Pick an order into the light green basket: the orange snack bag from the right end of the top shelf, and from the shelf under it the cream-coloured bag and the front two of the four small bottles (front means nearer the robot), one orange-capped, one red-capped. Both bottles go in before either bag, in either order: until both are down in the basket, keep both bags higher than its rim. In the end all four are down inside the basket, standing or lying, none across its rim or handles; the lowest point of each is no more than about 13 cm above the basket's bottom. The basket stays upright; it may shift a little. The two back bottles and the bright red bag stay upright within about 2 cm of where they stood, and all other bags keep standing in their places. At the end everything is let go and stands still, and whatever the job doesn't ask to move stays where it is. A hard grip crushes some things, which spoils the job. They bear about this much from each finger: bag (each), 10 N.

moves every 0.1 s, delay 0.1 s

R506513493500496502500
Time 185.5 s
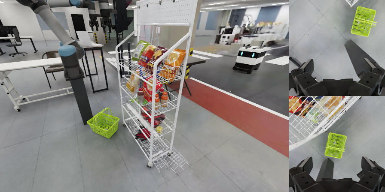C529 R425512543501600500477500403085 L362513652499600499477499403085

R511525485499493504500
R520546473500487506500
R527564463500483508500
R533579454501479508500
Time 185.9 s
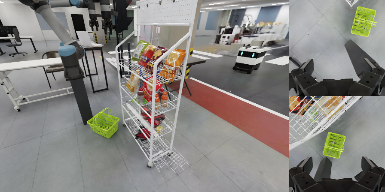C529 R428517540499600500483500402085 L362513652499600499477499403085

R537589447503476507500
R538595443505475505500
R539599440506475502500
R538600439508476499500
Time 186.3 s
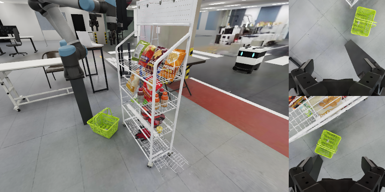C529 R437536528494600501502501400085 L362513652499600499477499403085

R538600439509477496500
R538600438509478491500
R538599438509480488500
R539598437509483483489
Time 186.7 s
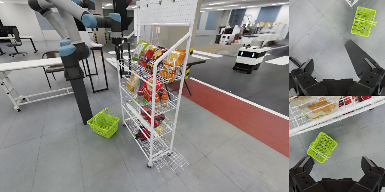C529 R447560513496600507521507403085 L362513652499600499477499403085

R540597437509486479489
R542593438509493475489
R544589440510499472490
R544582444511506469500
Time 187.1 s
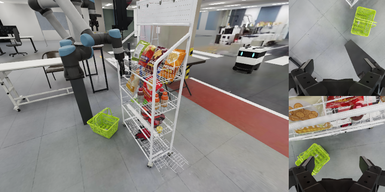C529 R458583498512598515534510406076 L362513652499600499477499403085

R545575447512512468500
R543567450513516466500
R542561453514518465500
R538554455514519464500
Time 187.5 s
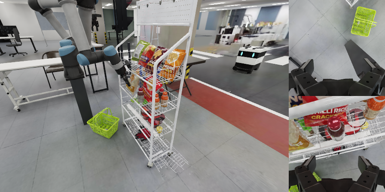C529 R471602484539590521529510405074 L362513652499600499477499403085

R536550457514519463500
R531545459512516461500
R527541460510514459500
R520537464504510458500
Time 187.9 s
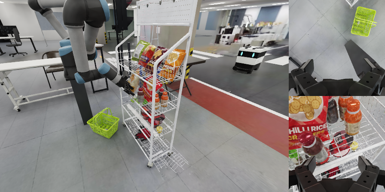C529 R481614473568570522518513403074 L362513652499600499477499403085

R514534467499507458500
R507528474494504463500
R502524480491502468500
R499517489492501478500
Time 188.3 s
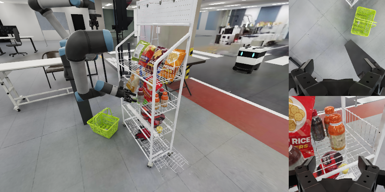C529 R486622463589543517514508401074 L362513652499600499477499403085

R498512495494500486500
R498507498497500493500
R498504500499500497500
R498503500
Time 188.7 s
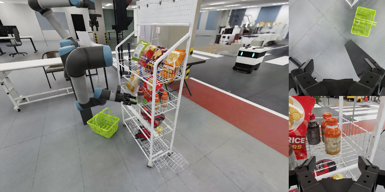C529 R486625461594530514515500401074 L362513652499600499477499403085

R498502501
R499501501
hold
hold
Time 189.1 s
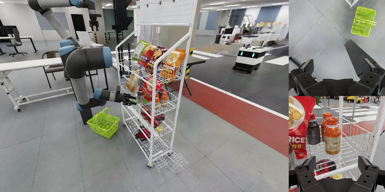C529 R486625461595529514515500401074 L362513652499600499477499403085

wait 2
R513502504500500498500
R526504508500500496500
R546507515501500493500
R562510520501500490500
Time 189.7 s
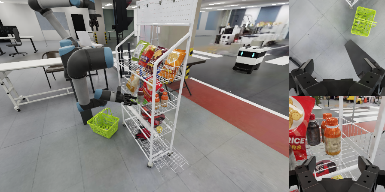C529 R488626462595528514514500401074 L362513652499600499477499403085

R570511522501500490500
R573511523501499490500
R568510520501499493500
R563509517501499495500
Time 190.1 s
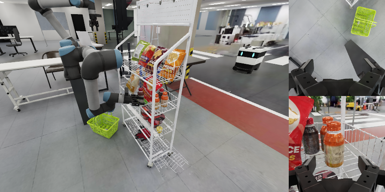C529 R503628466597521514514500401074 L362513652499600499477499403085

R557508514500500497500
R552508511
R549508510
R546508509
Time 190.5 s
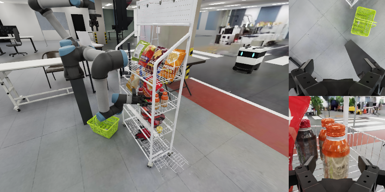C529 R519631470597518514515500401074 L362513652499600499477499403085

R535506507
R524504505
R514503504
R507502503
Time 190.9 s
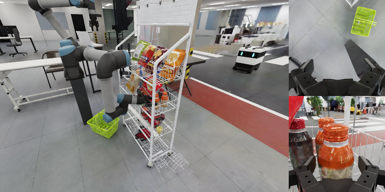C529 R526632471597518514514500401074 L362513652499600499477499403085

R503501502
R502501502
R500500501
hold
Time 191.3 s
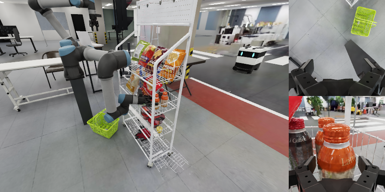C529 R528632471597517514515500401074 L362513652499600499477499403085

hold
hold
R499500500500500500460
R499499499500500500460
R500499499500500500460
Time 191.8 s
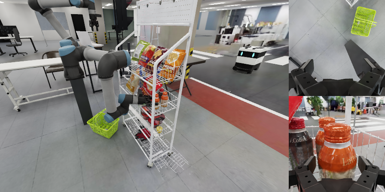C529 R528632472597518514515500401074 L362513652499600499477499403085

hold
R500499499500500500460
R500499499500500500460
R500499499500500500460
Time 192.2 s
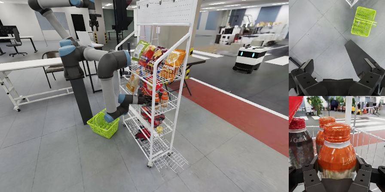C529 R527632472597518514515500401058 L362513652499600499477499403085

R500499499500500500460
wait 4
R487492498
R472485496
R444479491
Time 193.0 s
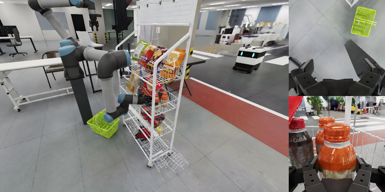C529 R526632471597518514515500401058 L362513652499600499477499403085

R420475488
R399475491
R386477495499501501490
R384489517498503504490
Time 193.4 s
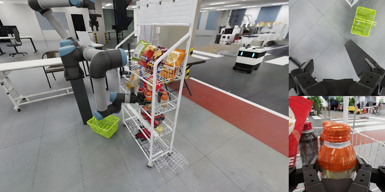C529 R509627469597518514515500401058 L362513652499600499477499403085

R387501538498504508490
R399517563497503513490
R410529582496501516490
R421538595495497519490
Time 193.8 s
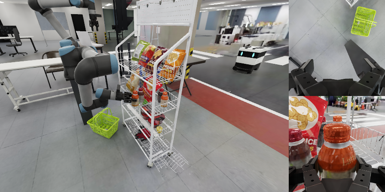C529 R482627475596524511512499401058 L362513652499600499477499403085

R429544603493493520490
R434549608491487519490
R436552611489482518490
R436554612487477515490
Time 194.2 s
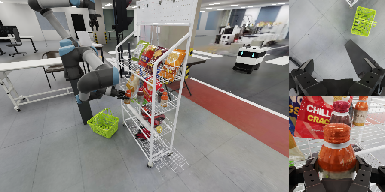C529 R465637499591539514517496402058 L362513652499600499477499403085

R436555612485473513490
R434555611484468508490
R433555610483464505490
R431556608482460500490
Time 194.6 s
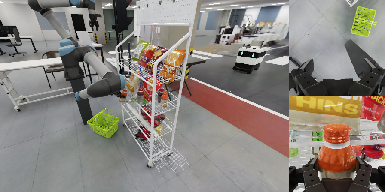C529 R449652528580552529542486410058 L362513652499600499477499403085

R429556607482457496490
R425557605483455490490
R423558603485453486490
R419558599487451481490
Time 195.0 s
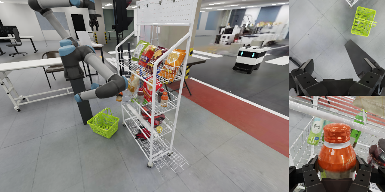C529 R435663551570555545566473430058 L362513652499600499477499403085

R415559597488449478490
R410559591490448474490
R406560587491447471490
R401562578493448469490
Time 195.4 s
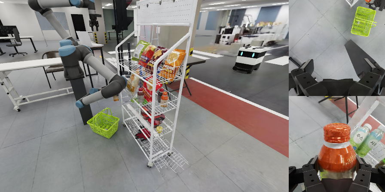C529 R416677574556550566582454465058 L362513652499600499477499403085

R397563571495449467490
R393567560495452468490
R390570550496455468490
R390577536495460473490
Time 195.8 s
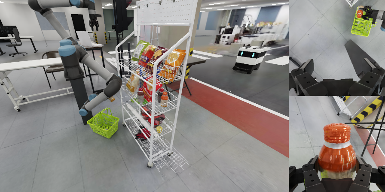C529 R393693592536542583573432502058 L362513652499600499477499403085

R392583524493466477490
R403594508489476486490
R414603494485485494490
R432611479481496504490
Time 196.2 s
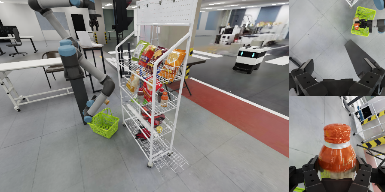C529 R368712599519542589554420526058 L362513652499600499477499403085

R447617467477506510490
R462621456474515516490
R473624449472522520490
R482624443470529523490
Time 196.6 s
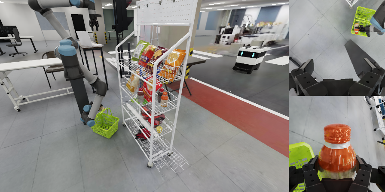C529 R355740594517558580560430538058 L362513652499600499477499403085

R488624439469534525490
R493617439469537525490
R495610441470539524490
R496591449475535520490
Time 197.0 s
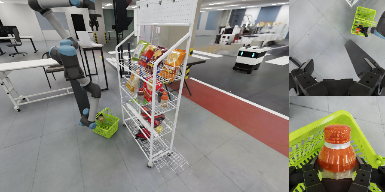C529 R352770581520579557582454534058 L362513652499600499477499403085

R497574457479531517490
R497555466483525513490
R497543472487520510490
R497528480491514507490
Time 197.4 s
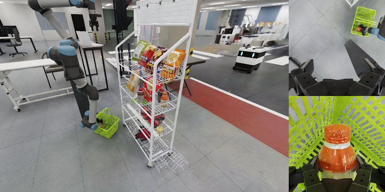C529 R352789571520591536595473517058 L362513652499600499477499403085

R497518485494508504490
R497510490496505502490
R497505493498502501490
R497503494
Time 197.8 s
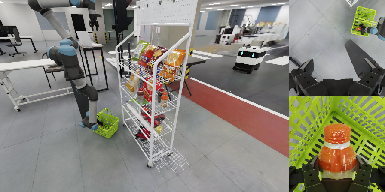C529 R352794568519594528597478509058 L362513652499600499477499403085

R497502495
R498501496
R498501497
R499500498
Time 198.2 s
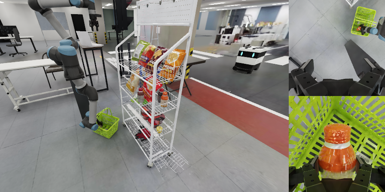C529 R352795567518594528597478509058 L362513652499600499477499403085

hold
hold
hold
hold
R500500501500500500516
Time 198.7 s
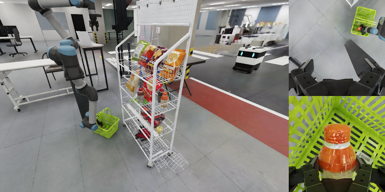C529 R351795566518594528597478509058 L362513652499600499477499403085

R500500501500500500516
R500500501500500500516
R501500501500500500516
R501500501500500500516
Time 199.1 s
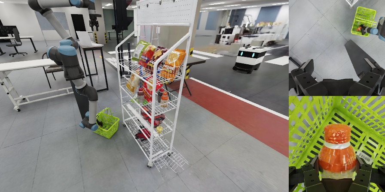C529 R351795566518594528597478509071 L362513652499600499477499403085

hold
hold
hold
hold
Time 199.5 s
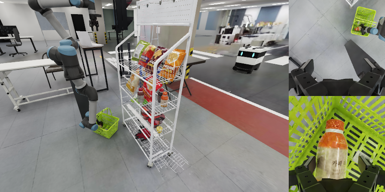C529 R351795566518594528597478509074 L362513652499600499477499403085

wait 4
R500492505503496498500
R500484509505492496500
R500475514508487494500
R499469516510484492500
R499455523513479489500
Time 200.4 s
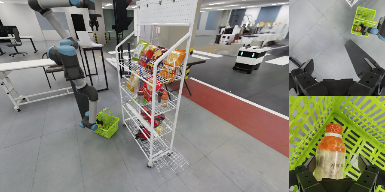C529 R351792568519593532596476514074 L362513652499600499477499403085

R499443529516474486500
R500425537521470482500
R500411544524466479500
R502399547527466477500
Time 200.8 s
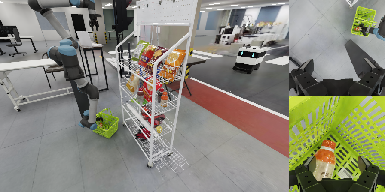C529 R351777577521584550587461531074 L362513652499600499477499403085

R503392549528467476500
R510388547528473478500
R518387545527479481500
R533390538526491490500
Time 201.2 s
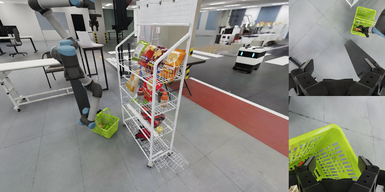C529 R353754587519568571570441539074 L362513652499600499477499403085

R547393532524501499500
R565403520523515513500
R578411509521525524500
R588420496520534532500
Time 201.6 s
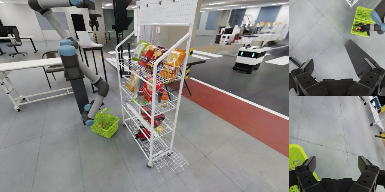C529 R363729595519552583569432527074 L362513652499600499477499403085

R593427485518540537500
R595432473517544539500
R595435464516547539500
R593437453515548536500
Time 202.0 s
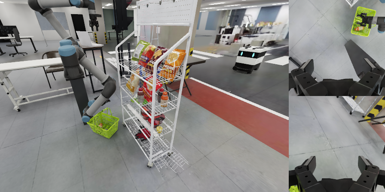C529 R385712593531547583588454493074 L362513652499600499477499403085

R590438446514549533500
R586438438513548527500
R582437433512547523500
R578437427511545518500
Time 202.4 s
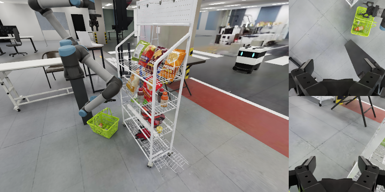C529 R410695579552549570584485448074 L362513652499600499477499403085

R574436423510543514500
R570436420509541510500
R566435417508538506500
R563434415507535502500
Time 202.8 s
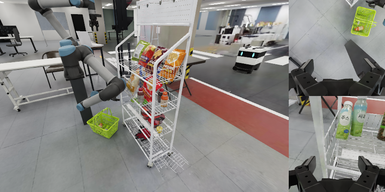C529 R426682563566551555565498424074 L362513652499600499477499403085

R560434414506533499500
R557432413506530496500
R555431413506528493500
R553430413506524490500
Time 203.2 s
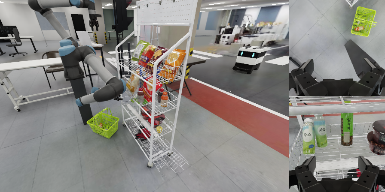C529 R441666543579548537541502409074 L362513652499600499477499403085

R551429413505522488500
R549427413505518485500
R547425413504515483500
R542427416503511482500
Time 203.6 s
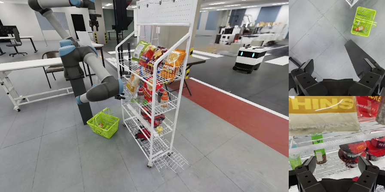C529 R454649522589539523523504403074 L362513652499600499477499403085

R537428419501508481500
R530437430500505483500
R523446440499503485500
R515462459499502490500
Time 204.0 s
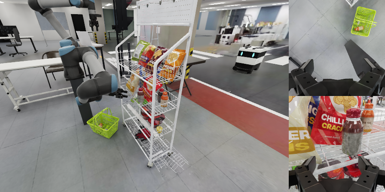C529 R464632502596524516516502401074 L362513652499600499477499403085

R509476474499501493500
R505487486499500496500
R502493494
R501497498
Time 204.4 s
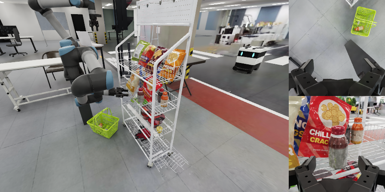C529 R467625494597518515515500401074 L362513652499600499477499403085

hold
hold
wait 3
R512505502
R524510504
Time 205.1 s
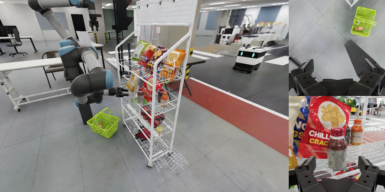C529 R467625494597517515515500401074 L362513652499600499477499403085

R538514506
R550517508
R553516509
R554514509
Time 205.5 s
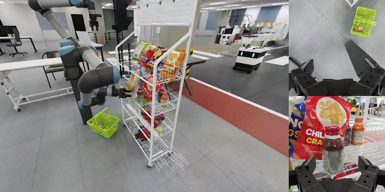C529 R476628495597517515515500401074 L362513652499600499477499403085

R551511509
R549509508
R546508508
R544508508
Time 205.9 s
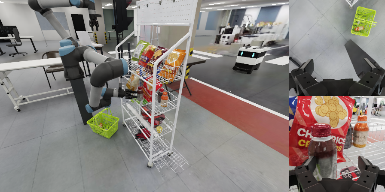C529 R487631496597517515515500401074 L362513652499600499477499403085

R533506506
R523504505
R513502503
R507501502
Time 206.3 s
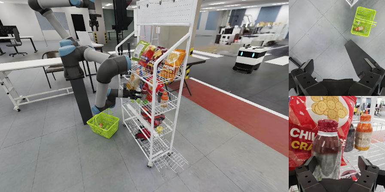C529 R495632498597517515515500401074 L362513652499600499477499403085

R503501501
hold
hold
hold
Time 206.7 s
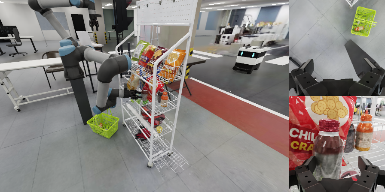C529 R496632498597517515515500401074 L362513652499600499477499403085

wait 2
R496498501500497502508
R492497502499493503508
R489495503499489504508
R486494503499487504508
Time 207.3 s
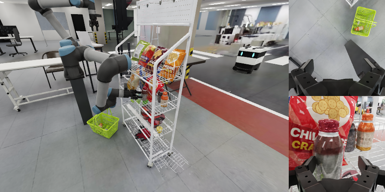C529 R496632498597518517518500402077 L362513652499600499477499403085

R485493503499486504500
R484492503499485504500
R484492503499485505500
R483491503499484505500
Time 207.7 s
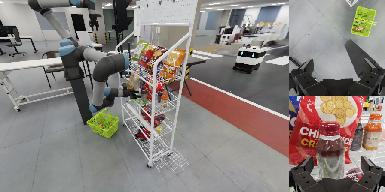C529 R493631499593522528529500404082 L362513652499600499477499403085

R487493502499488503500
R491494501500492502500
R494496500500496501500
R497498500
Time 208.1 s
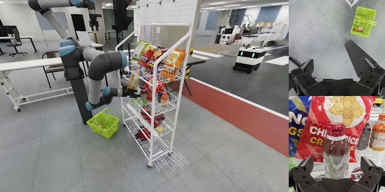C529 R489629500589526538539500408082 L362513652499600499477499403085

R498499499
hold
hold
hold
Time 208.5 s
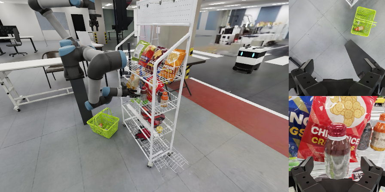C529 R489629500589526538540500408082 L362513652499600499477499403085

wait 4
R509502504
R517504508
R526507511
R532508514
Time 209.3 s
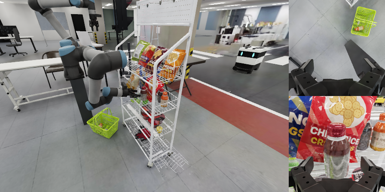C529 R490629500589526538540500408082 L362513652499600499477499403085

R535509515
R536509516
R528507513
R519504509
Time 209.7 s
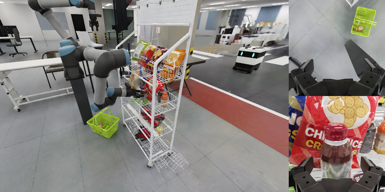C529 R499632504589526538540500408082 L362513652499600499477499403085

R511502506
R506501503
R503501502
R502501501
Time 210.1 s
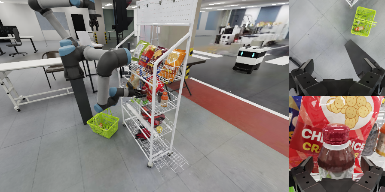C529 R501632505589526538540500408082 L362513652499600499477499403085

hold
hold
hold
hold
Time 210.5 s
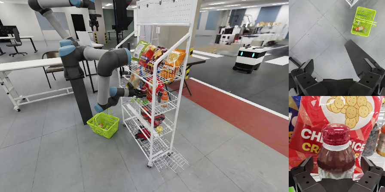C529 R502632505589526538540500408082 L362513652499600499477499403085

hold
R500500500500500500460
R500500500500500500460
R500500500500500500460
hold
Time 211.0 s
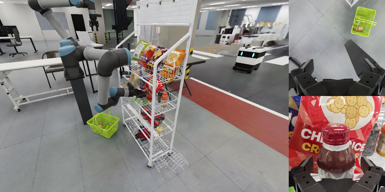C529 R502632505589526538540500408078 L362513652499600499477499403085

R500500500500500500460
R500500500500500500460
R500500500500500500460
R500500500500500500460
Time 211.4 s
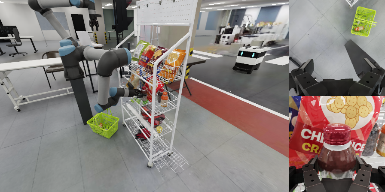C529 R502632505589526538540500408058 L362513652499600499477499403085

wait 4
R489491495
R478483491
R456476481
R437471473
R423471466498502500490
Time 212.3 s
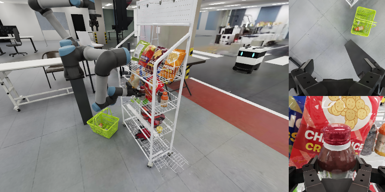C529 R497630503588526538540500408058 L362513652499600499477499403085

R415472462496504501490
R415484464489507505490
R417497467483509510490
R421525479472507516490
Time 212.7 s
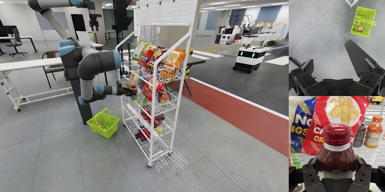C529 R475624493589531533536496407058 L362513652499600499477499403085

R425548489462503522490
R429570503458496526490
R433584514456490530490
R435592524459485531490
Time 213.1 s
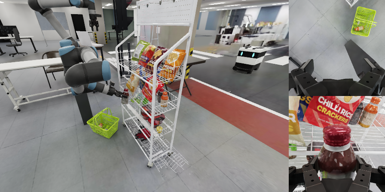C529 R460634491584551520536476410058 L362513652499600499477499403085

R436595531462482531490
R437596537467480530490
R437596540470479528490
R437595542475477526490
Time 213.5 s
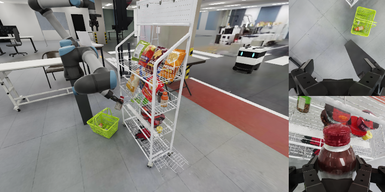C529 R445657497565575509555461426058 L362513652499600499477499403085

R438594544478477525490
R438593546482476523490
R438593547485475522490
R438593548489475521490
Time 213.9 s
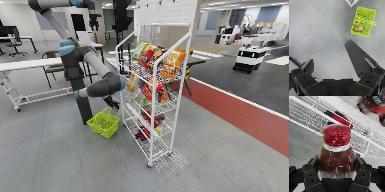C529 R430680508546589504576463446058 L362513652499600499477499403085

R438593548492474521490
R439594549495474521490
R439594549497474521490
R439594549500474521490
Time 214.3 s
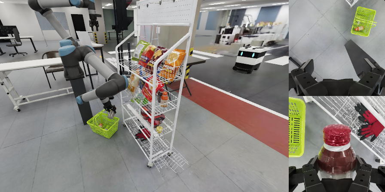C529 R416702519529596505591474466058 L362513652499600499477499403085

R439594548502474521490
R440595548504474522490
R440596547505474523490
R441597546506476525490
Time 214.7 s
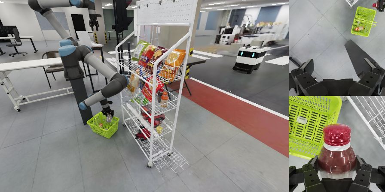C529 R402725531510599511599491487058 L362513652499600499477499403085

R442597545507477527490
R444599543506479529490
R446600541506481530490
R451602537502485531490
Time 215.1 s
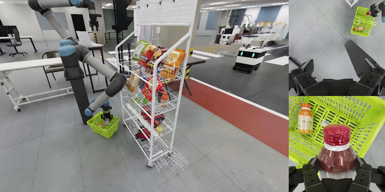C529 R388752543483597516598516509058 L362513652499600499477499403085

R455604534499489531490
R465599527494494527490
R472593522490497524490
R481577516489500518490
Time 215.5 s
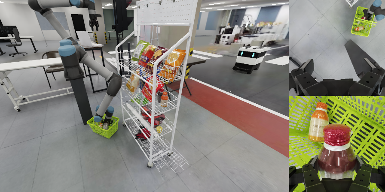C529 R379774550461591513592537517058 L362513652499600499477499403085

R486563511489501512490
R490549507490501508490
R492539505491501504490
R494527502494501503490
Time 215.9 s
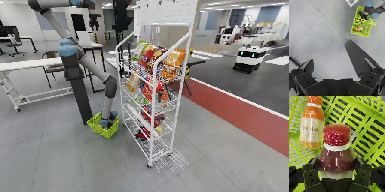C529 R376790554451587505587548513058 L362513652499600499477499403085

R495517501496501501490
R495509500
R496505499
R496502499
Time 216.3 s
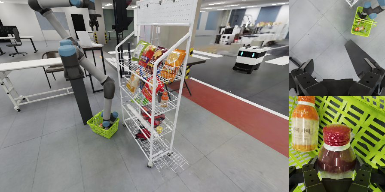C529 R376795555450586502586550510058 L362513652499600499477499403085

R496501499
R496501499
R497500499
R498500499
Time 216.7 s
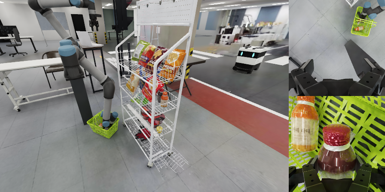C529 R375796554450586502586550510058 L362513652499600499477499403085

hold
hold
hold
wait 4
R501500501500500500516
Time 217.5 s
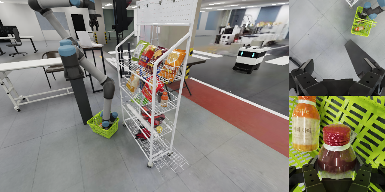C529 R375796554449586502586550510058 L362513652499600499477499403085

R501500501500500500516
R501500501500500500516
R501500501500500500516
R501500501500500500516
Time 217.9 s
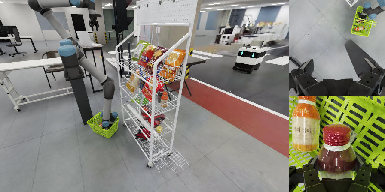C529 R375796554449586502586550510065 L362513652499600499477499403085

hold
hold
hold
hold
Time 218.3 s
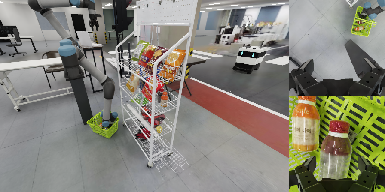C529 R375796554449586502586550510074 L362513652499600499477499403085

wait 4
R501493499502499500500
R501485498504499500500
R501477497505499499500
R501471497507499498500
R503461495508499496500
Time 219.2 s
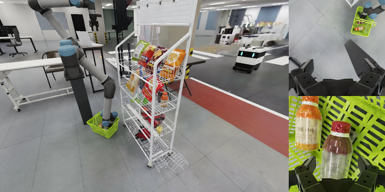C529 R375793554450586504586550512074 L362513652499600499477499403085

R504452493510498493500
R509437489511499488500
R514424485511500483500
R523414479508503478500
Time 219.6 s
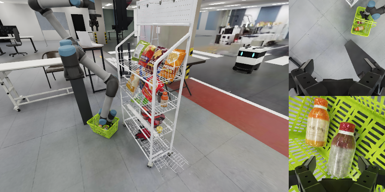C529 R376782553454588510588544516074 L362513652499600499477499403085

R530408475505506475500
R535406471501510474500
R538406468498513475500
R536413468497515479500
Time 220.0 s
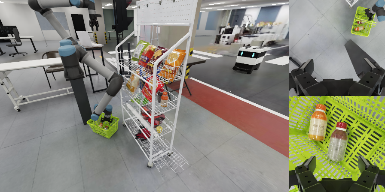C529 R383761547473595516596525514074 L362513652499600499477499403085

R533421470497516483500
R523443477498512489500
R515462485498508493500
R508479491499505496500
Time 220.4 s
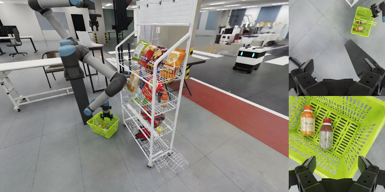C529 R391743541489598517599510502074 L362513652499600499477499403085

R504489495499502498500
R501495497
R500498498
hold
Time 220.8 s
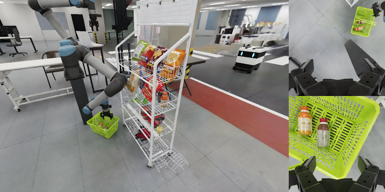C529 R392739539492598516600508500074 L362513652499600499477499403085

hold
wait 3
R507484493500506498500
R515467486500511496500
R526443476500519494500
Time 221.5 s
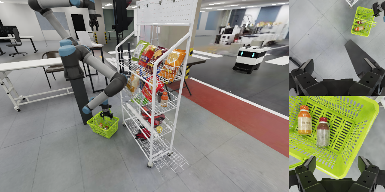C529 R392738538493598516600507498074 L362513652499600499477499403085

R535425468501526493500
R542413461503532495500
R547405456505537496500
R550403452508540499500
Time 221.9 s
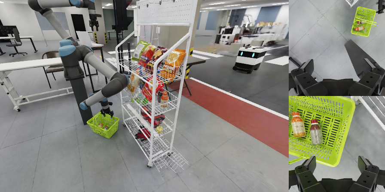C529 R401719530502598518597502475074 L362513652499600499477499403085

R552401449511542501500
R553402447514543503512
R553402446517543505512
R553403446520543506512
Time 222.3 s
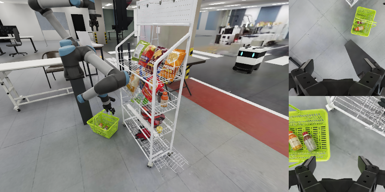C529 R412699519508597524585506448074 L362513652499600499477499403085

R553404445521542506512
R554404445523541506500
R554403445523540506500
R553403446523537506500
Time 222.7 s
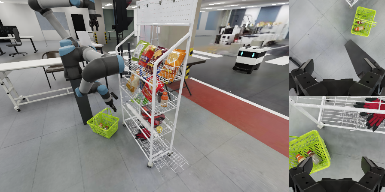C529 R426676506513592536561521424085 L362513652499600499477499403085

R553402446522535505500
R552401447521531505500
R552400448519528504500
R552399450517523503500
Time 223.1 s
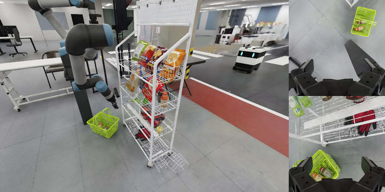C529 R440650491523584549533540415085 L362513652499600499477499403085

R552398451514519502500
R553397454511514501500
R553396456508509500500
R555395459504503497500
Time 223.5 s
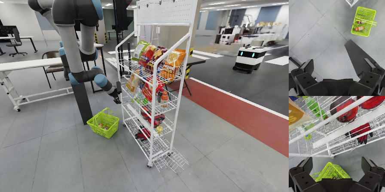C529 R451630481528580554521549416085 L362513652499600499477499403085

R556394463500498495500
R558393468495492492500
R560393472491487489500
R564394478487480485500
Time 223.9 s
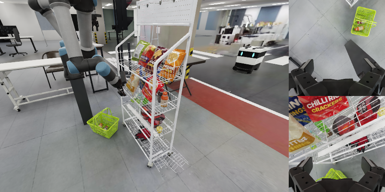C529 R464605471531578554523549416085 L362513652499600499477499403085

R568396483483474481500
R572399490479467477500
R576403495476461474500
R578409501474456471500
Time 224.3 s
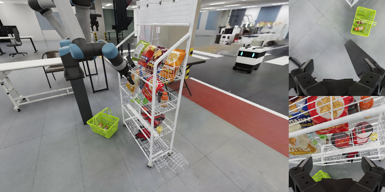C529 R480581465532580550545533417085 L362513652499600499477499403085

R578415505472453470500
R578422509471451469500
R577427512471451469500
R576432514470450469500
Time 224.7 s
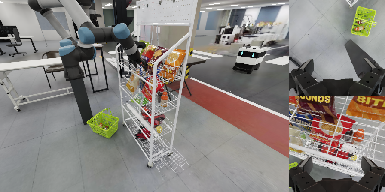C529 R498561465534583544578501437085 L362513652499600499477499403085

R575435515469451470500
R575439516468451470500
R574441517467451471500
R572445517467453472500
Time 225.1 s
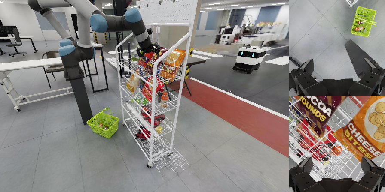C529 R516545468539584537592467477085 L362513652499600499477499403085

R569448517468455474500
R560455515472462477500
R551462513475468481500
R536474510483478487500
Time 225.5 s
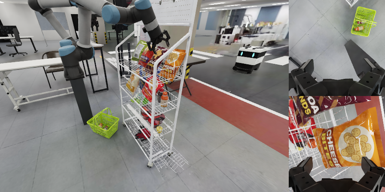C529 R532532472545584530582448522085 L362513652499600499477499403085

R523484507489486492500
R513492505494492495500
R507496504497496498500
R504499503
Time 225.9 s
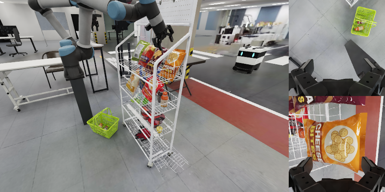C529 R539527473548583528573444539085 L362513652499600499477499403085

R503500503
R502501502
R501501502
hold
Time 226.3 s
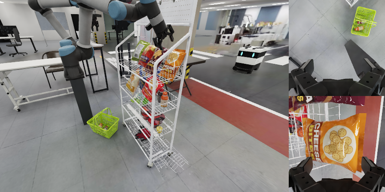C529 R540526474549583527572444541085 L362513652499600499477499403085

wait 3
R510506506499501502500
R521511513498501504500
R534518522497502506500
R543522528496502508500
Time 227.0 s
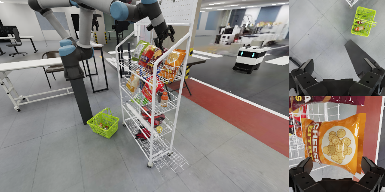C529 R543528476547584526574446541085 L362513652499600499477499403085

R542530529495502510500
R539536527493502512500
R527540519492502514500
R517542512492501515500
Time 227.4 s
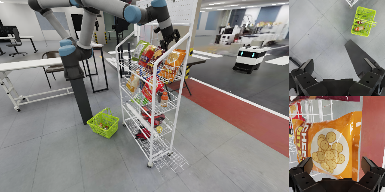C529 R552534481541588522578453542085 L362513652499600499477499403085

R502535503492501516500
R490527496492501516500
R481519491492501516500
R475513488491501516500
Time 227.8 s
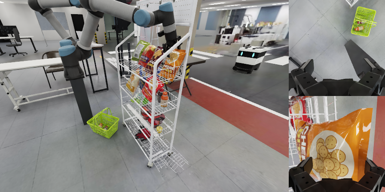C529 R554543483529594516583467544085 L362513652499600499477499403085

R471508486491501517500
R469506485491501517500
R468504484491501517500
R467503484491501517500
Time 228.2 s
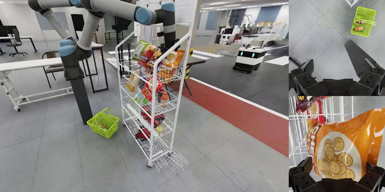C529 R547546480516598508587482545085 L362513652499600499477499403085

R467503483492500517500
R466503483492500517500
R466502483492500517500
R465502483491500517500
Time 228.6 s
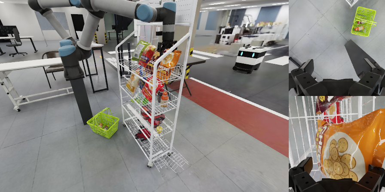C529 R539546476502600501589497545085 L362513652499600499477499403085

R465501482491500517500
R464500482491500517500
R465500482492500517500
R465500483492500516500
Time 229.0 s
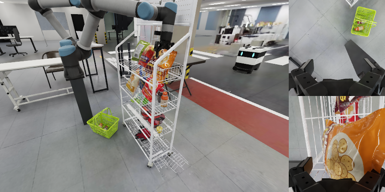C529 R531546472488599494589513545085 L362513652499600499477499403085

R474500487494500512500
R482500491496500508500
R490500495498500505500
R495500498
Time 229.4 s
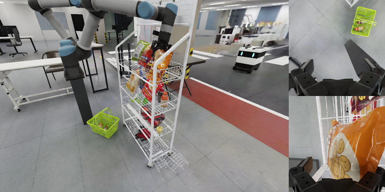C529 R524546468478597489586525544085 L362513652499600499477499403085

R497500499
hold
hold
hold
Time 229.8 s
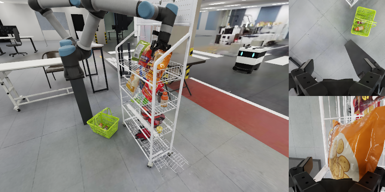C529 R523546468476596488586527544085 L362513652499600499477499403085

hold
hold
R501500500500500500460
R501500500500500500460
R501500500500500500460
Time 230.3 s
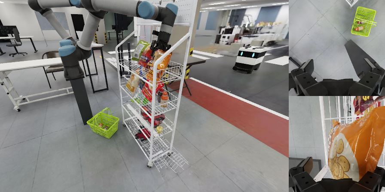C529 R523546468476596488586527544085 L362513652499600499477499403085

hold
R500500500500500500467
R500500500500500500480
R500500500500500500494
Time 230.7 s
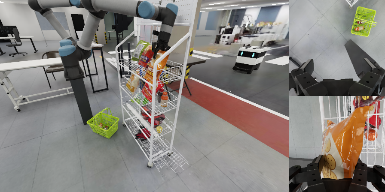C529 R523546468476596488586527543047 L362513652499600499477499403085

hold
hold
hold
hold
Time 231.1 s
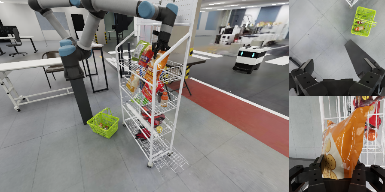C529 R523546468476596488586527544042 L362513652499600499477499403085

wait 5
R495493500501500498500
R491487500501500497500
R478484500502500496500
R466481500502500495500
R452483496502501495500
R442484494502502495500
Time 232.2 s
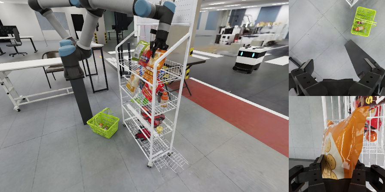C529 R518543468479597490587524544042 L362513652499600499477499403085

R432487488502505495500
R425490483502507495500
R429492481501507495500
R434494481501507496500
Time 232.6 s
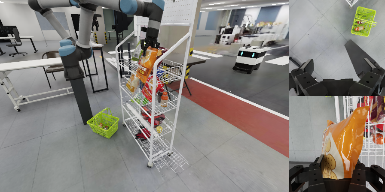C529 R504541466481598492589521542042 L362513652499600499477499403085

R452495486501505497500
R469496491500504498500
R483497495
R491497497
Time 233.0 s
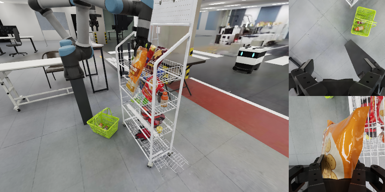C529 R491541462483598493591518537042 L362513652499600499477499403085

R496497498
R498497498
R499497499
R499498499
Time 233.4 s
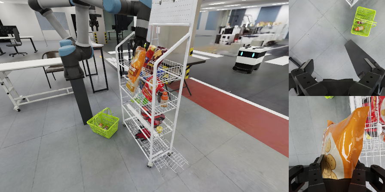C529 R490540462483598493591518537042 L362513652499600499477499403085

hold
hold
hold
hold
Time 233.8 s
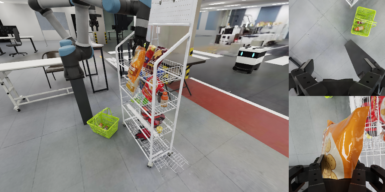C529 R489540462484598493592518536042 L362513652499600499477499403085

hold
R492509498502493500500
R482517496503486500500
R470533493504480498500
R460546492505476496500
R454564493505478493500
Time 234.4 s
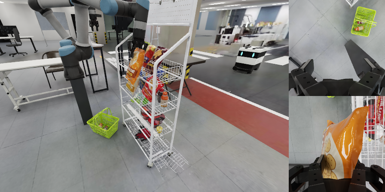C529 R486544461485599494588516545042 L362513652499600499477499403085

R451577496506482491500
R451588501505489490500
R452595505505495491500
R453598509504502492500
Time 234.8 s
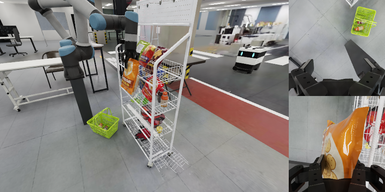C529 R475561460492600497581508558042 L362513652499600499477499403085

R454600513503507493500
R454602516502512495500
R454602519502515496500
R453602523501519497500
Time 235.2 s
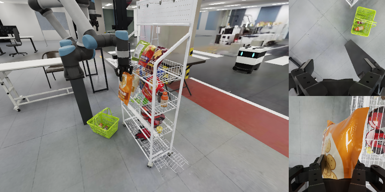C529 R464585462498600499583502555042 L362513652499600499477499403085

R453601525501521498500
R451600528501524499500
R450598531501526500500
R448596534501528500500
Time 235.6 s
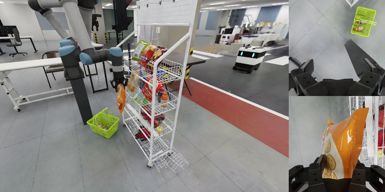C529 R453609467501600500592499540042 L362513652499600499477499403085

R446595537501529501500
R445592540501531501500
R443590542501532501500
R442588545501533502500
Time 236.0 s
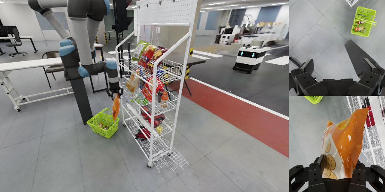C529 R441633475501600500599499517042 L362513652499600499477499403085

R441586548501534502500
R440584551500533502500
R439582553500533502500
R438580556500532502500
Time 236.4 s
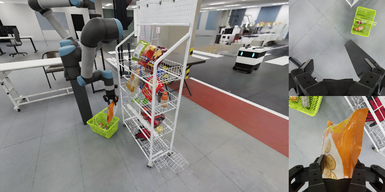C529 R428654486500600501599500489042 L362513652499600499477499403085

R438579558500530501500
R439578560500528501500
R439578562499526500500
R441578564500522499500
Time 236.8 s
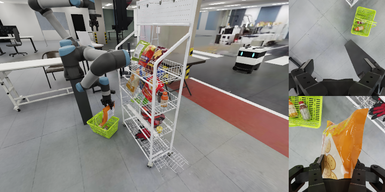C529 R414673499499600501593501464042 L362513652499600499477499403085

R443578566500518499500
R448578567502513499500
R452578568503508499500
R459574564505503499500
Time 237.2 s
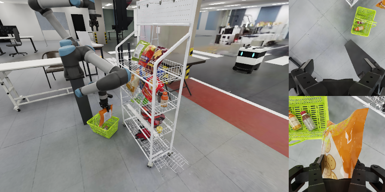C529 R401691514500600501586500449042 L362513652499600499477499403085

R465570560506500499500
R473560551507498500500
R479552544507497501500
R485537531505497501500
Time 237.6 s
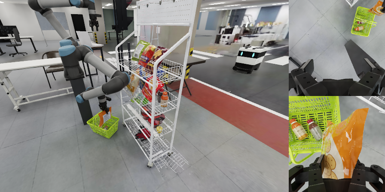C529 R394708529502600506585501448042 L362513652499600499477499403085

R489524520503498501500
R493514511
R494508506
R496505503
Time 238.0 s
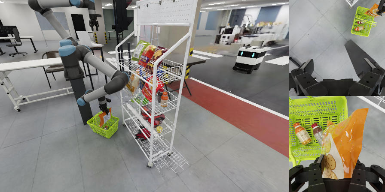C529 R391715534501600509586503449042 L362513652499600499477499403085

R496503502
R497502502
R497501501
hold
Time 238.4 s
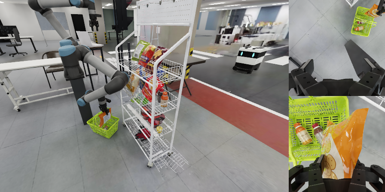C529 R391716535501600509586504450042 L362513652499600499477499403085

hold
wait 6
R499509507502499500500
R498519514503498501500
R496534523505497503500
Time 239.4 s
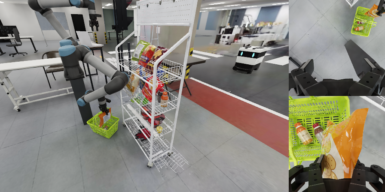C529 R390716535501600509586504450042 L362513652499600499477499403085

R494547529505496505500
R494559532505496507500
R495566533504497509500
R496568530503499511500
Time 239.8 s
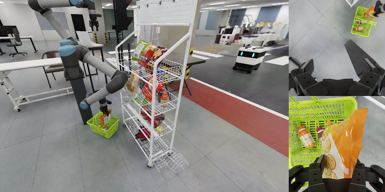C529 R389726541497599513588509453042 L362513652499600499477499403085

R498567528501500511500
R499559523500501511500
R500551520499501510500
R500541515499501509500
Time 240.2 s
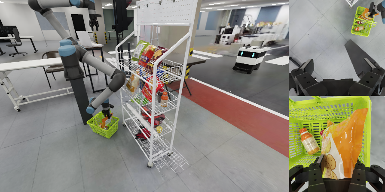C529 R389742548489598515587517453042 L362513652499600499477499403085

R500534512499501507500
R500528510499501506500
R500525509498501506500
R499518507499501504500
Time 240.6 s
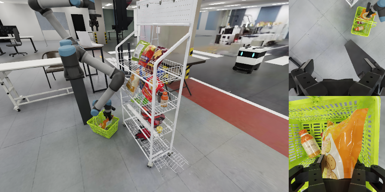C529 R389751551482597514585522452042 L362513652499600499477499403085

R499512505499500503500
R499507503
R499504502
R499502501
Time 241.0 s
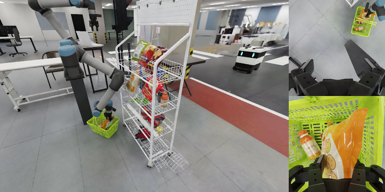C529 R389754552480597513584524451042 L362513652499600499477499403085

R498502501
R499501501
hold
hold
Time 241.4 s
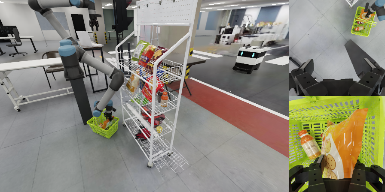C529 R389754553479597513584524452042 L362513652499600499477499403085

hold
hold
hold
R500500499500500500523
R500500499500500500523
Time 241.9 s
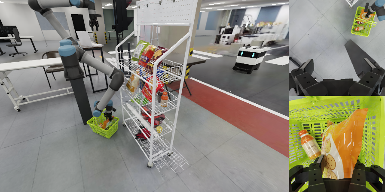C529 R389754553479597513584524452042 L362513652499600499477499403085

R500500500500500500523
R500500500500501500523
R500500500500501500514
hold
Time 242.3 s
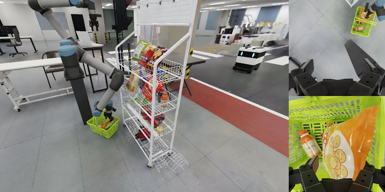C529 R389754553479597513584524452065 L362513652499600499477499403085

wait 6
R499491497501499498500
R499482493501499496500
R499472490502498494500
R499464488502498492500
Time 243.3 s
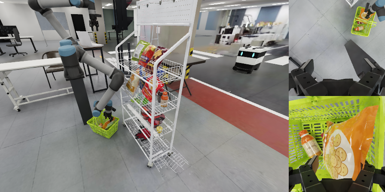C529 R389753552481597514584524451065 L362513652499600499477499403085

R501451483502498489500
R502439479502498486500
R508422474504502484500
R514408470506506483500
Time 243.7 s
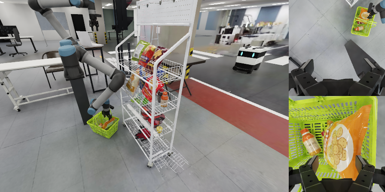C529 R388742548488598516586518453065 L362513652499600499477499403085

R527400469511510487500
R538395470516512491500
R551396471524510495500
R561398472531507497500
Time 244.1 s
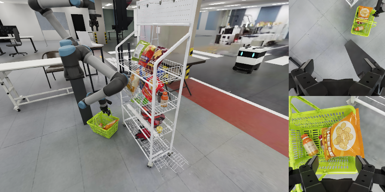C529 R392720541500597524585513448065 L362513652499600499477499403085

R566401473536503495520
R569404473540501492520
R567407474540499488520
R564409474539499485520
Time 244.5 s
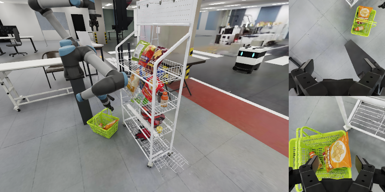C529 R408697535504586551583525451070 L362513652499600499477499403085

R561411473537499482511
R558412472535500480500
R556412470533501478500
R555411469531502476500
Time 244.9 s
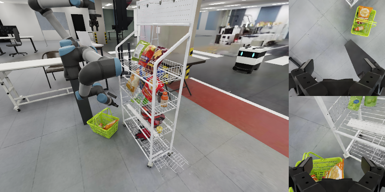C529 R422676530513565575587528461085 L362513652499600499477499403085

R553410467528504475500
R552409466526505475500
R551407463524507474500
R551405462523508474500
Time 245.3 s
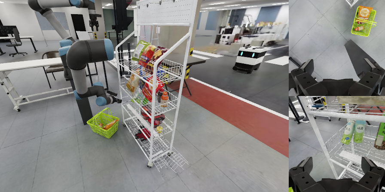C529 R435655523525540588591520465085 L362513652499600499477499403085

R549407461520509475500
R547409461517510477500
R540420465514510480500
R534430470511509484500
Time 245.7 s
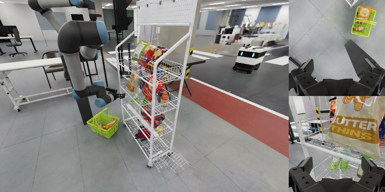C529 R446633514537517591592508461085 L362513652499600499477499403085

R524451478507507489500
R516468485504504493500
R509482491501502496500
R505491495
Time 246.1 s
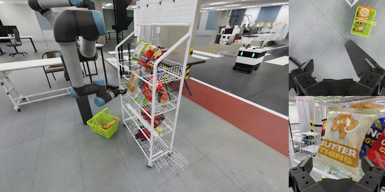C529 R453620509544506589590502456085 L362513652499600499477499403085

R503495497
R502497498
R501498498
hold
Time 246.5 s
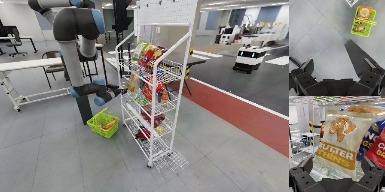C529 R454618508545505589589500455085 L362513652499600499477499403085

hold
hold
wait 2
R513501505502496502500
R526501508503492504500
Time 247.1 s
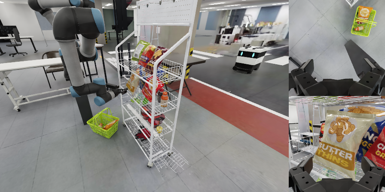C529 R454618507545506589589500455085 L362513652499600499477499403085

R545500516505486506500
R561500522507481508500
R562501533507483507500
R559501542506485507500
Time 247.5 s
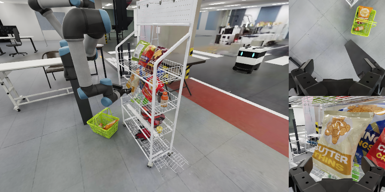C529 R463618510535504593593505464085 L362513652499600499477499403085

R546502550504490505500
R535504554502494503500
R514504550501497502500
R497504545
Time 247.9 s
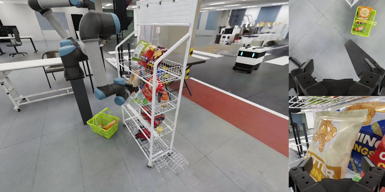C529 R475618520526502597596509474085 L362513652499600499477499403085

R483503539
R474502535
R470501532
R469500530
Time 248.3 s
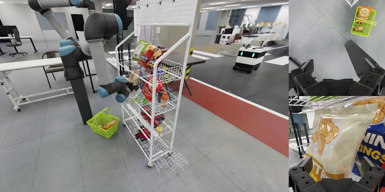C529 R472619531525502597596510475085 L362513652499600499477499403085

R476499512501499500500
R484497494501498499500
R491495476501497498500
R496494462501496497500
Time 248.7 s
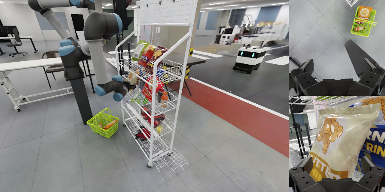C529 R467618534524502597597510476085 L362513652499600499477499403085

R499493456501496497500
R501493454501496497500
R501494464501497498500
R501496475
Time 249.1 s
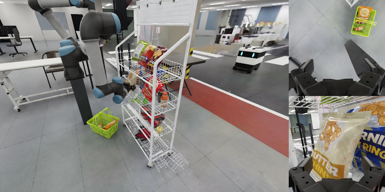C529 R466617525520500598598508480085 L362513652499600499477499403085

R500498485
R500499492
R500500496
hold
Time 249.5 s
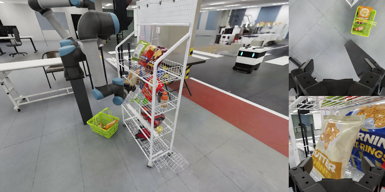C529 R466616520519500598598507481085 L362513652499600499477499403085

hold
hold
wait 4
R504496504505496500500
R509492506509493499500
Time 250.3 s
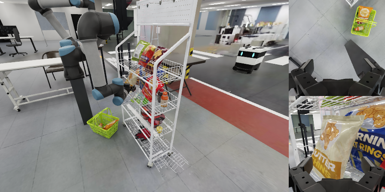C529 R467616520519500598598507481085 L362513652499600499477499403085

R516486509517486498500
R521481511523481497500
R526480516525477497500
R529479519525474498500
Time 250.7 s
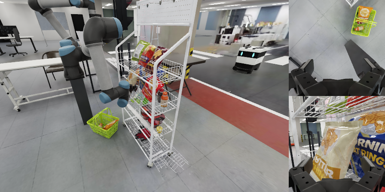C529 R470613522507485599600507494085 L362513652499600499477499403085

R528483525519472499500
R526487530514472500500
R513492534508475500500
R502496538504479500500
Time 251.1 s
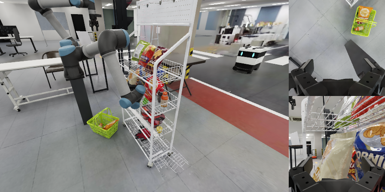C529 R476610527488471595599506514085 L362513652499600499477499403085

R492502537500481501500
R486506535497481502500
R485511531495482503500
R485515527493482504500
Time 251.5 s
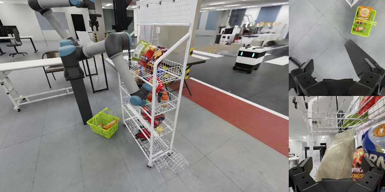C529 R476610536472470591595506531085 L362513652499600499477499403085

R487518522491484504500
R489520518490487504500
R491522515489489504500
R492522513489490504500
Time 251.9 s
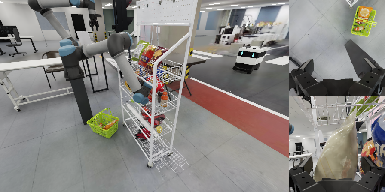C529 R472615542461476589589513543085 L362513652499600499477499403085

R494517510492493503500
R496511506494495502500
R498506504497497501500
R498503502
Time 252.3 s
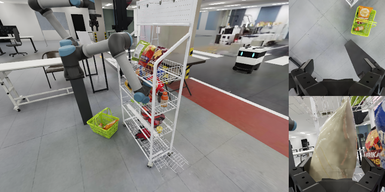C529 R471619544457480588587518547085 L362513652499600499477499403085

hold
hold
hold
hold
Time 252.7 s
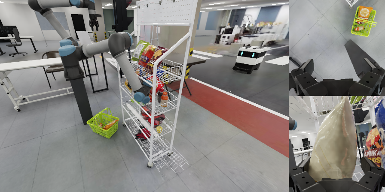C529 R471619544456481588586519547085 L362513652499600499477499403085

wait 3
R501499500500500500488
R501499500500500500488
R501499500500500500488
hold
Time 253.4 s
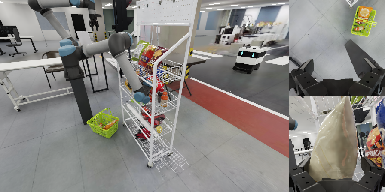C529 R471619544456481588586519548081 L362513652499600499477499403085

R501500500500500500495
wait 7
R497493498501500501500
R494487495503500502500
R483487487503500502500
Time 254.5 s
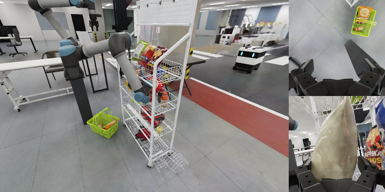C529 R470619544456480587586519548073 L362513652499600499477499403085

R474488479
R465491472
R460494467
R452495463499501499500
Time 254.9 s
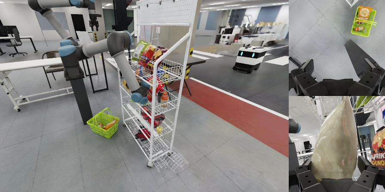C529 R465617540456478587585519548073 L362513652499600499477499403085

R447496461
R441495459498501497500
R436494459498501497500
R440494462498500497500
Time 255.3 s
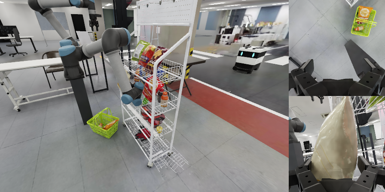C529 R452616532456478587586519548073 L362513652499600499477499403085

R445495466498500497500
R460496476
R474497484
R486497490
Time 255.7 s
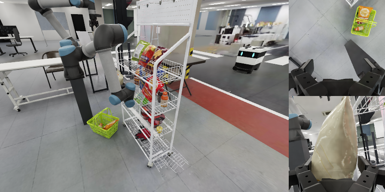C529 R439615524456480587586518548073 L362513652499600499477499403085

R494498494
R498498496
R500498497
hold
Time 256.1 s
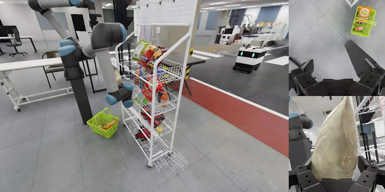C529 R436615522456481588586517548073 L362513652499600499477499403085

hold
hold
hold
hold
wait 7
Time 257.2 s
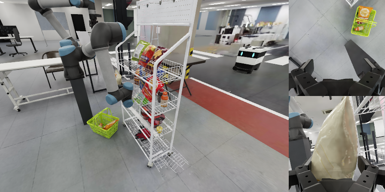C529 R437614522456481588586517547073 L362513652499600499477499403085

R486501503502495497500
R472501506504490494500
R452500509506483491500
R437500512508477489500
R420499514509470489500
R409498515509464491500
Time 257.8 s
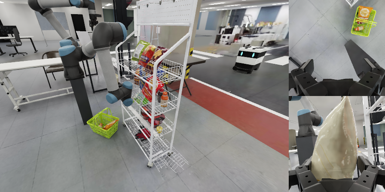C529 R427615524444481581581510558073 L362513652499600499477499403085

R400496515508460494500
R395495514506457497500
R392494513504454499500
R391493512502452500500
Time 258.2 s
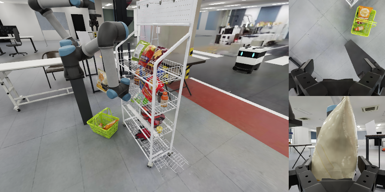C529 R401614529418479554555500584073 L362513652499600499477499403085

R390492510501449500500
R390490508500447500500
R394490506500444498500
R397489504500441496500
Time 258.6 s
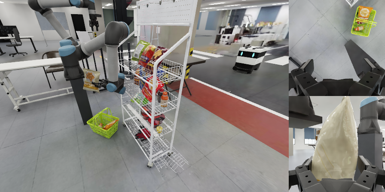C529 R377612532405478520521500598073 L362513652499600499477499403085

R405492502500439493500
R413494500501438491500
R423502500503439490500
R432510501505440489500
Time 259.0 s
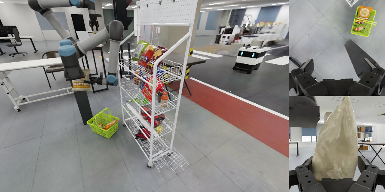C529 R354610534406482472471500596073 L362513652499600499477499403085

R442528508505441492500
R450545515504443495500
R463565524501451500500
R473580530497459503500
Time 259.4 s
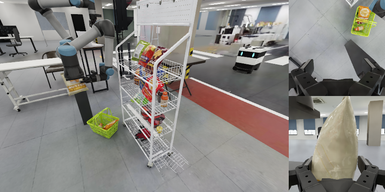C529 R339616535430490430429500571073 L362513652499600499477499403085

R483591533494469505500
R490597535492476505500
R497601535492483504500
R501603534493487503500
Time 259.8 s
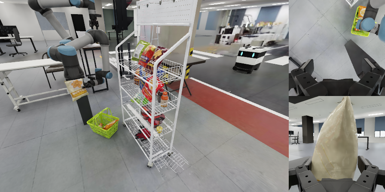C529 R335637543454485413412500547073 L362513652499600499477499403085

R504604533495491502500
R507605532497494501500
R509605531500496500500
R510606530502497499500
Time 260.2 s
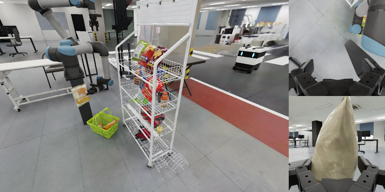C529 R336662552462480410408500539073 L362513652499600499477499403085

R511605528505499498500
R512604527507499498500
R511596524508500497500
R511589522509501496500
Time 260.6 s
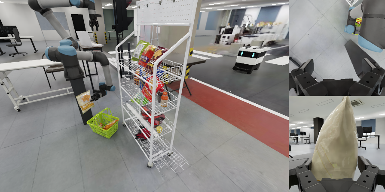C529 R338690560463485409407500538073 L362513652499600499477499403085

R510575518509501496500
R509564515508501496500
R507545510506501497500
R505529506504501498500
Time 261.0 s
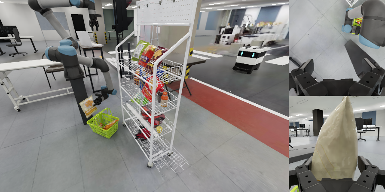C529 R340706564462491408408500538073 L362513652499600499477499403085

R503516503
R502508501
R501504500
R501502500
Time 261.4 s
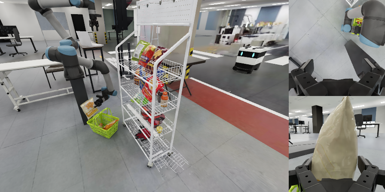C529 R341711565461494408408500539073 L362513652499600499477499403085

hold
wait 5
R502513503502500498500
R503526506504501497500
R506544510507502494500
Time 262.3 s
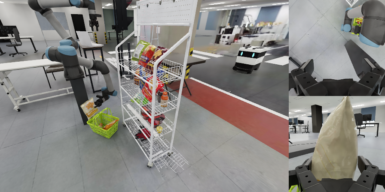C529 R341713566461496408408500539073 L362513652499600499477499403085

R507558512510503492500
R509567514511504489500
R509573515512504487500
R509569514511505487500
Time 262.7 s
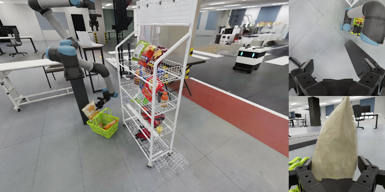C529 R343725568459504409409503541073 L362513652499600499477499403085

R508564512510505487500
R507553510509505489500
R505543508507504491500
R504535507506504492500
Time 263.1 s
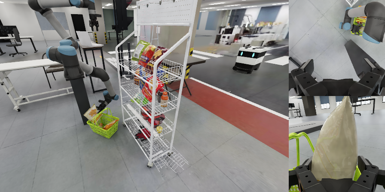C529 R345740571456516411411509545073 L362513652499600499477499403085

R504530506505503493500
R503527505505503493500
R503525505504503494500
R502519504503502495500
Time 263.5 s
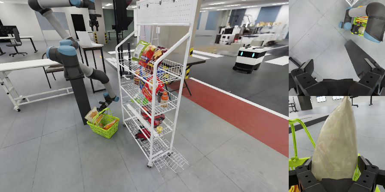C529 R346748572455523414413512548073 L362513652499600499477499403085

R502513503502502497500
R501507502
R501504501
hold
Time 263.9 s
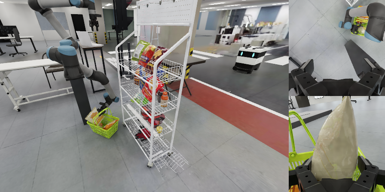C529 R346752573455526415414514550073 L362513652499600499477499403085

hold
hold
hold
hold
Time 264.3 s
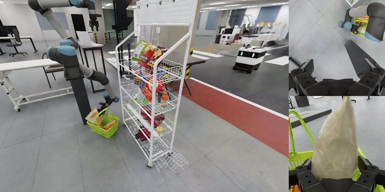C529 R347752573454527415415514550073 L362513652499600499477499403085

hold
R500499500500500500512
R500499500500500500512
R500499500500500500512
R500499500500500500512
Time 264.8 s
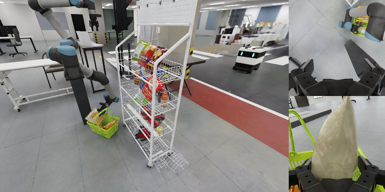C529 R346752573454526415415514550080 L362513652499600499477499403085

R500499501500500500505
R501499502
R501499502
R501499502
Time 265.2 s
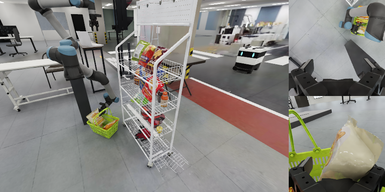C529 R346752573454526415415514550085 L362513652499600499477499403085

R501500502
hold
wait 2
R500493505
R500487511498499499500
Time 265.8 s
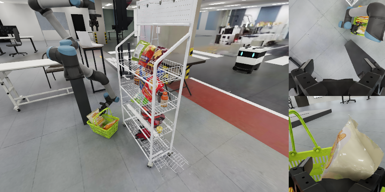C529 R347752574454527415415514550085 L362513652499600499477499403085

R502479519
R503474525498499500500
R509467536501499503500
R515461544503498506500
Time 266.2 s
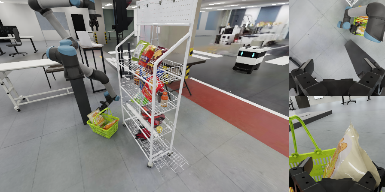C529 R347748578455526415415515550085 L362513652499600499477499403085

R523455549502500502500
R530450551500501497500
R529447541499501497500
R526446530499501498500
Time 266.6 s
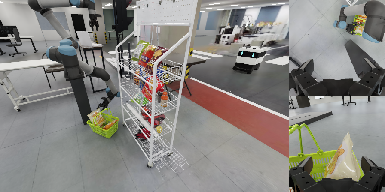C529 R352738589454526415414513550085 L362513652499600499477499403085

R519458518
R512471509
R507483504
R504492502
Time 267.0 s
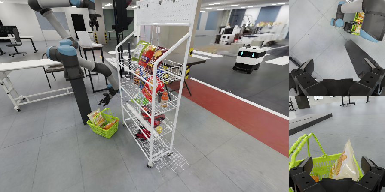C529 R357728594454526415415514550085 L362513652499600499477499403085

R502496501
R501498501
hold
hold
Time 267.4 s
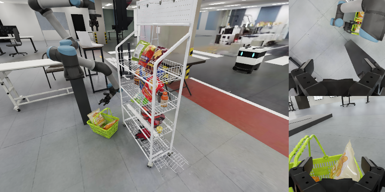C529 R358726594454526415415514550085 L362513652499600499477499403085

hold
hold
hold
hold
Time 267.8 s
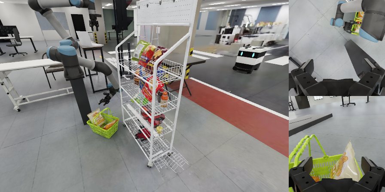C529 R358726595454526415415514550085 L362513652499600499477499403085

hold
hold
hold
hold
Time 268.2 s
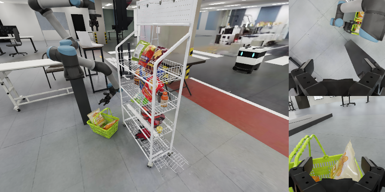C529 R358726595454526415415514550085 L362513652499600499477499403085

hold
hold
hold
hold
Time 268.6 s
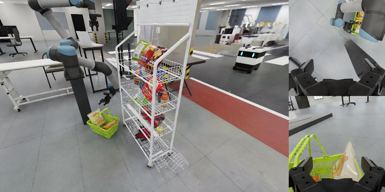C529 R358726595454526415415514550085 L362513652499600499477499403085

done
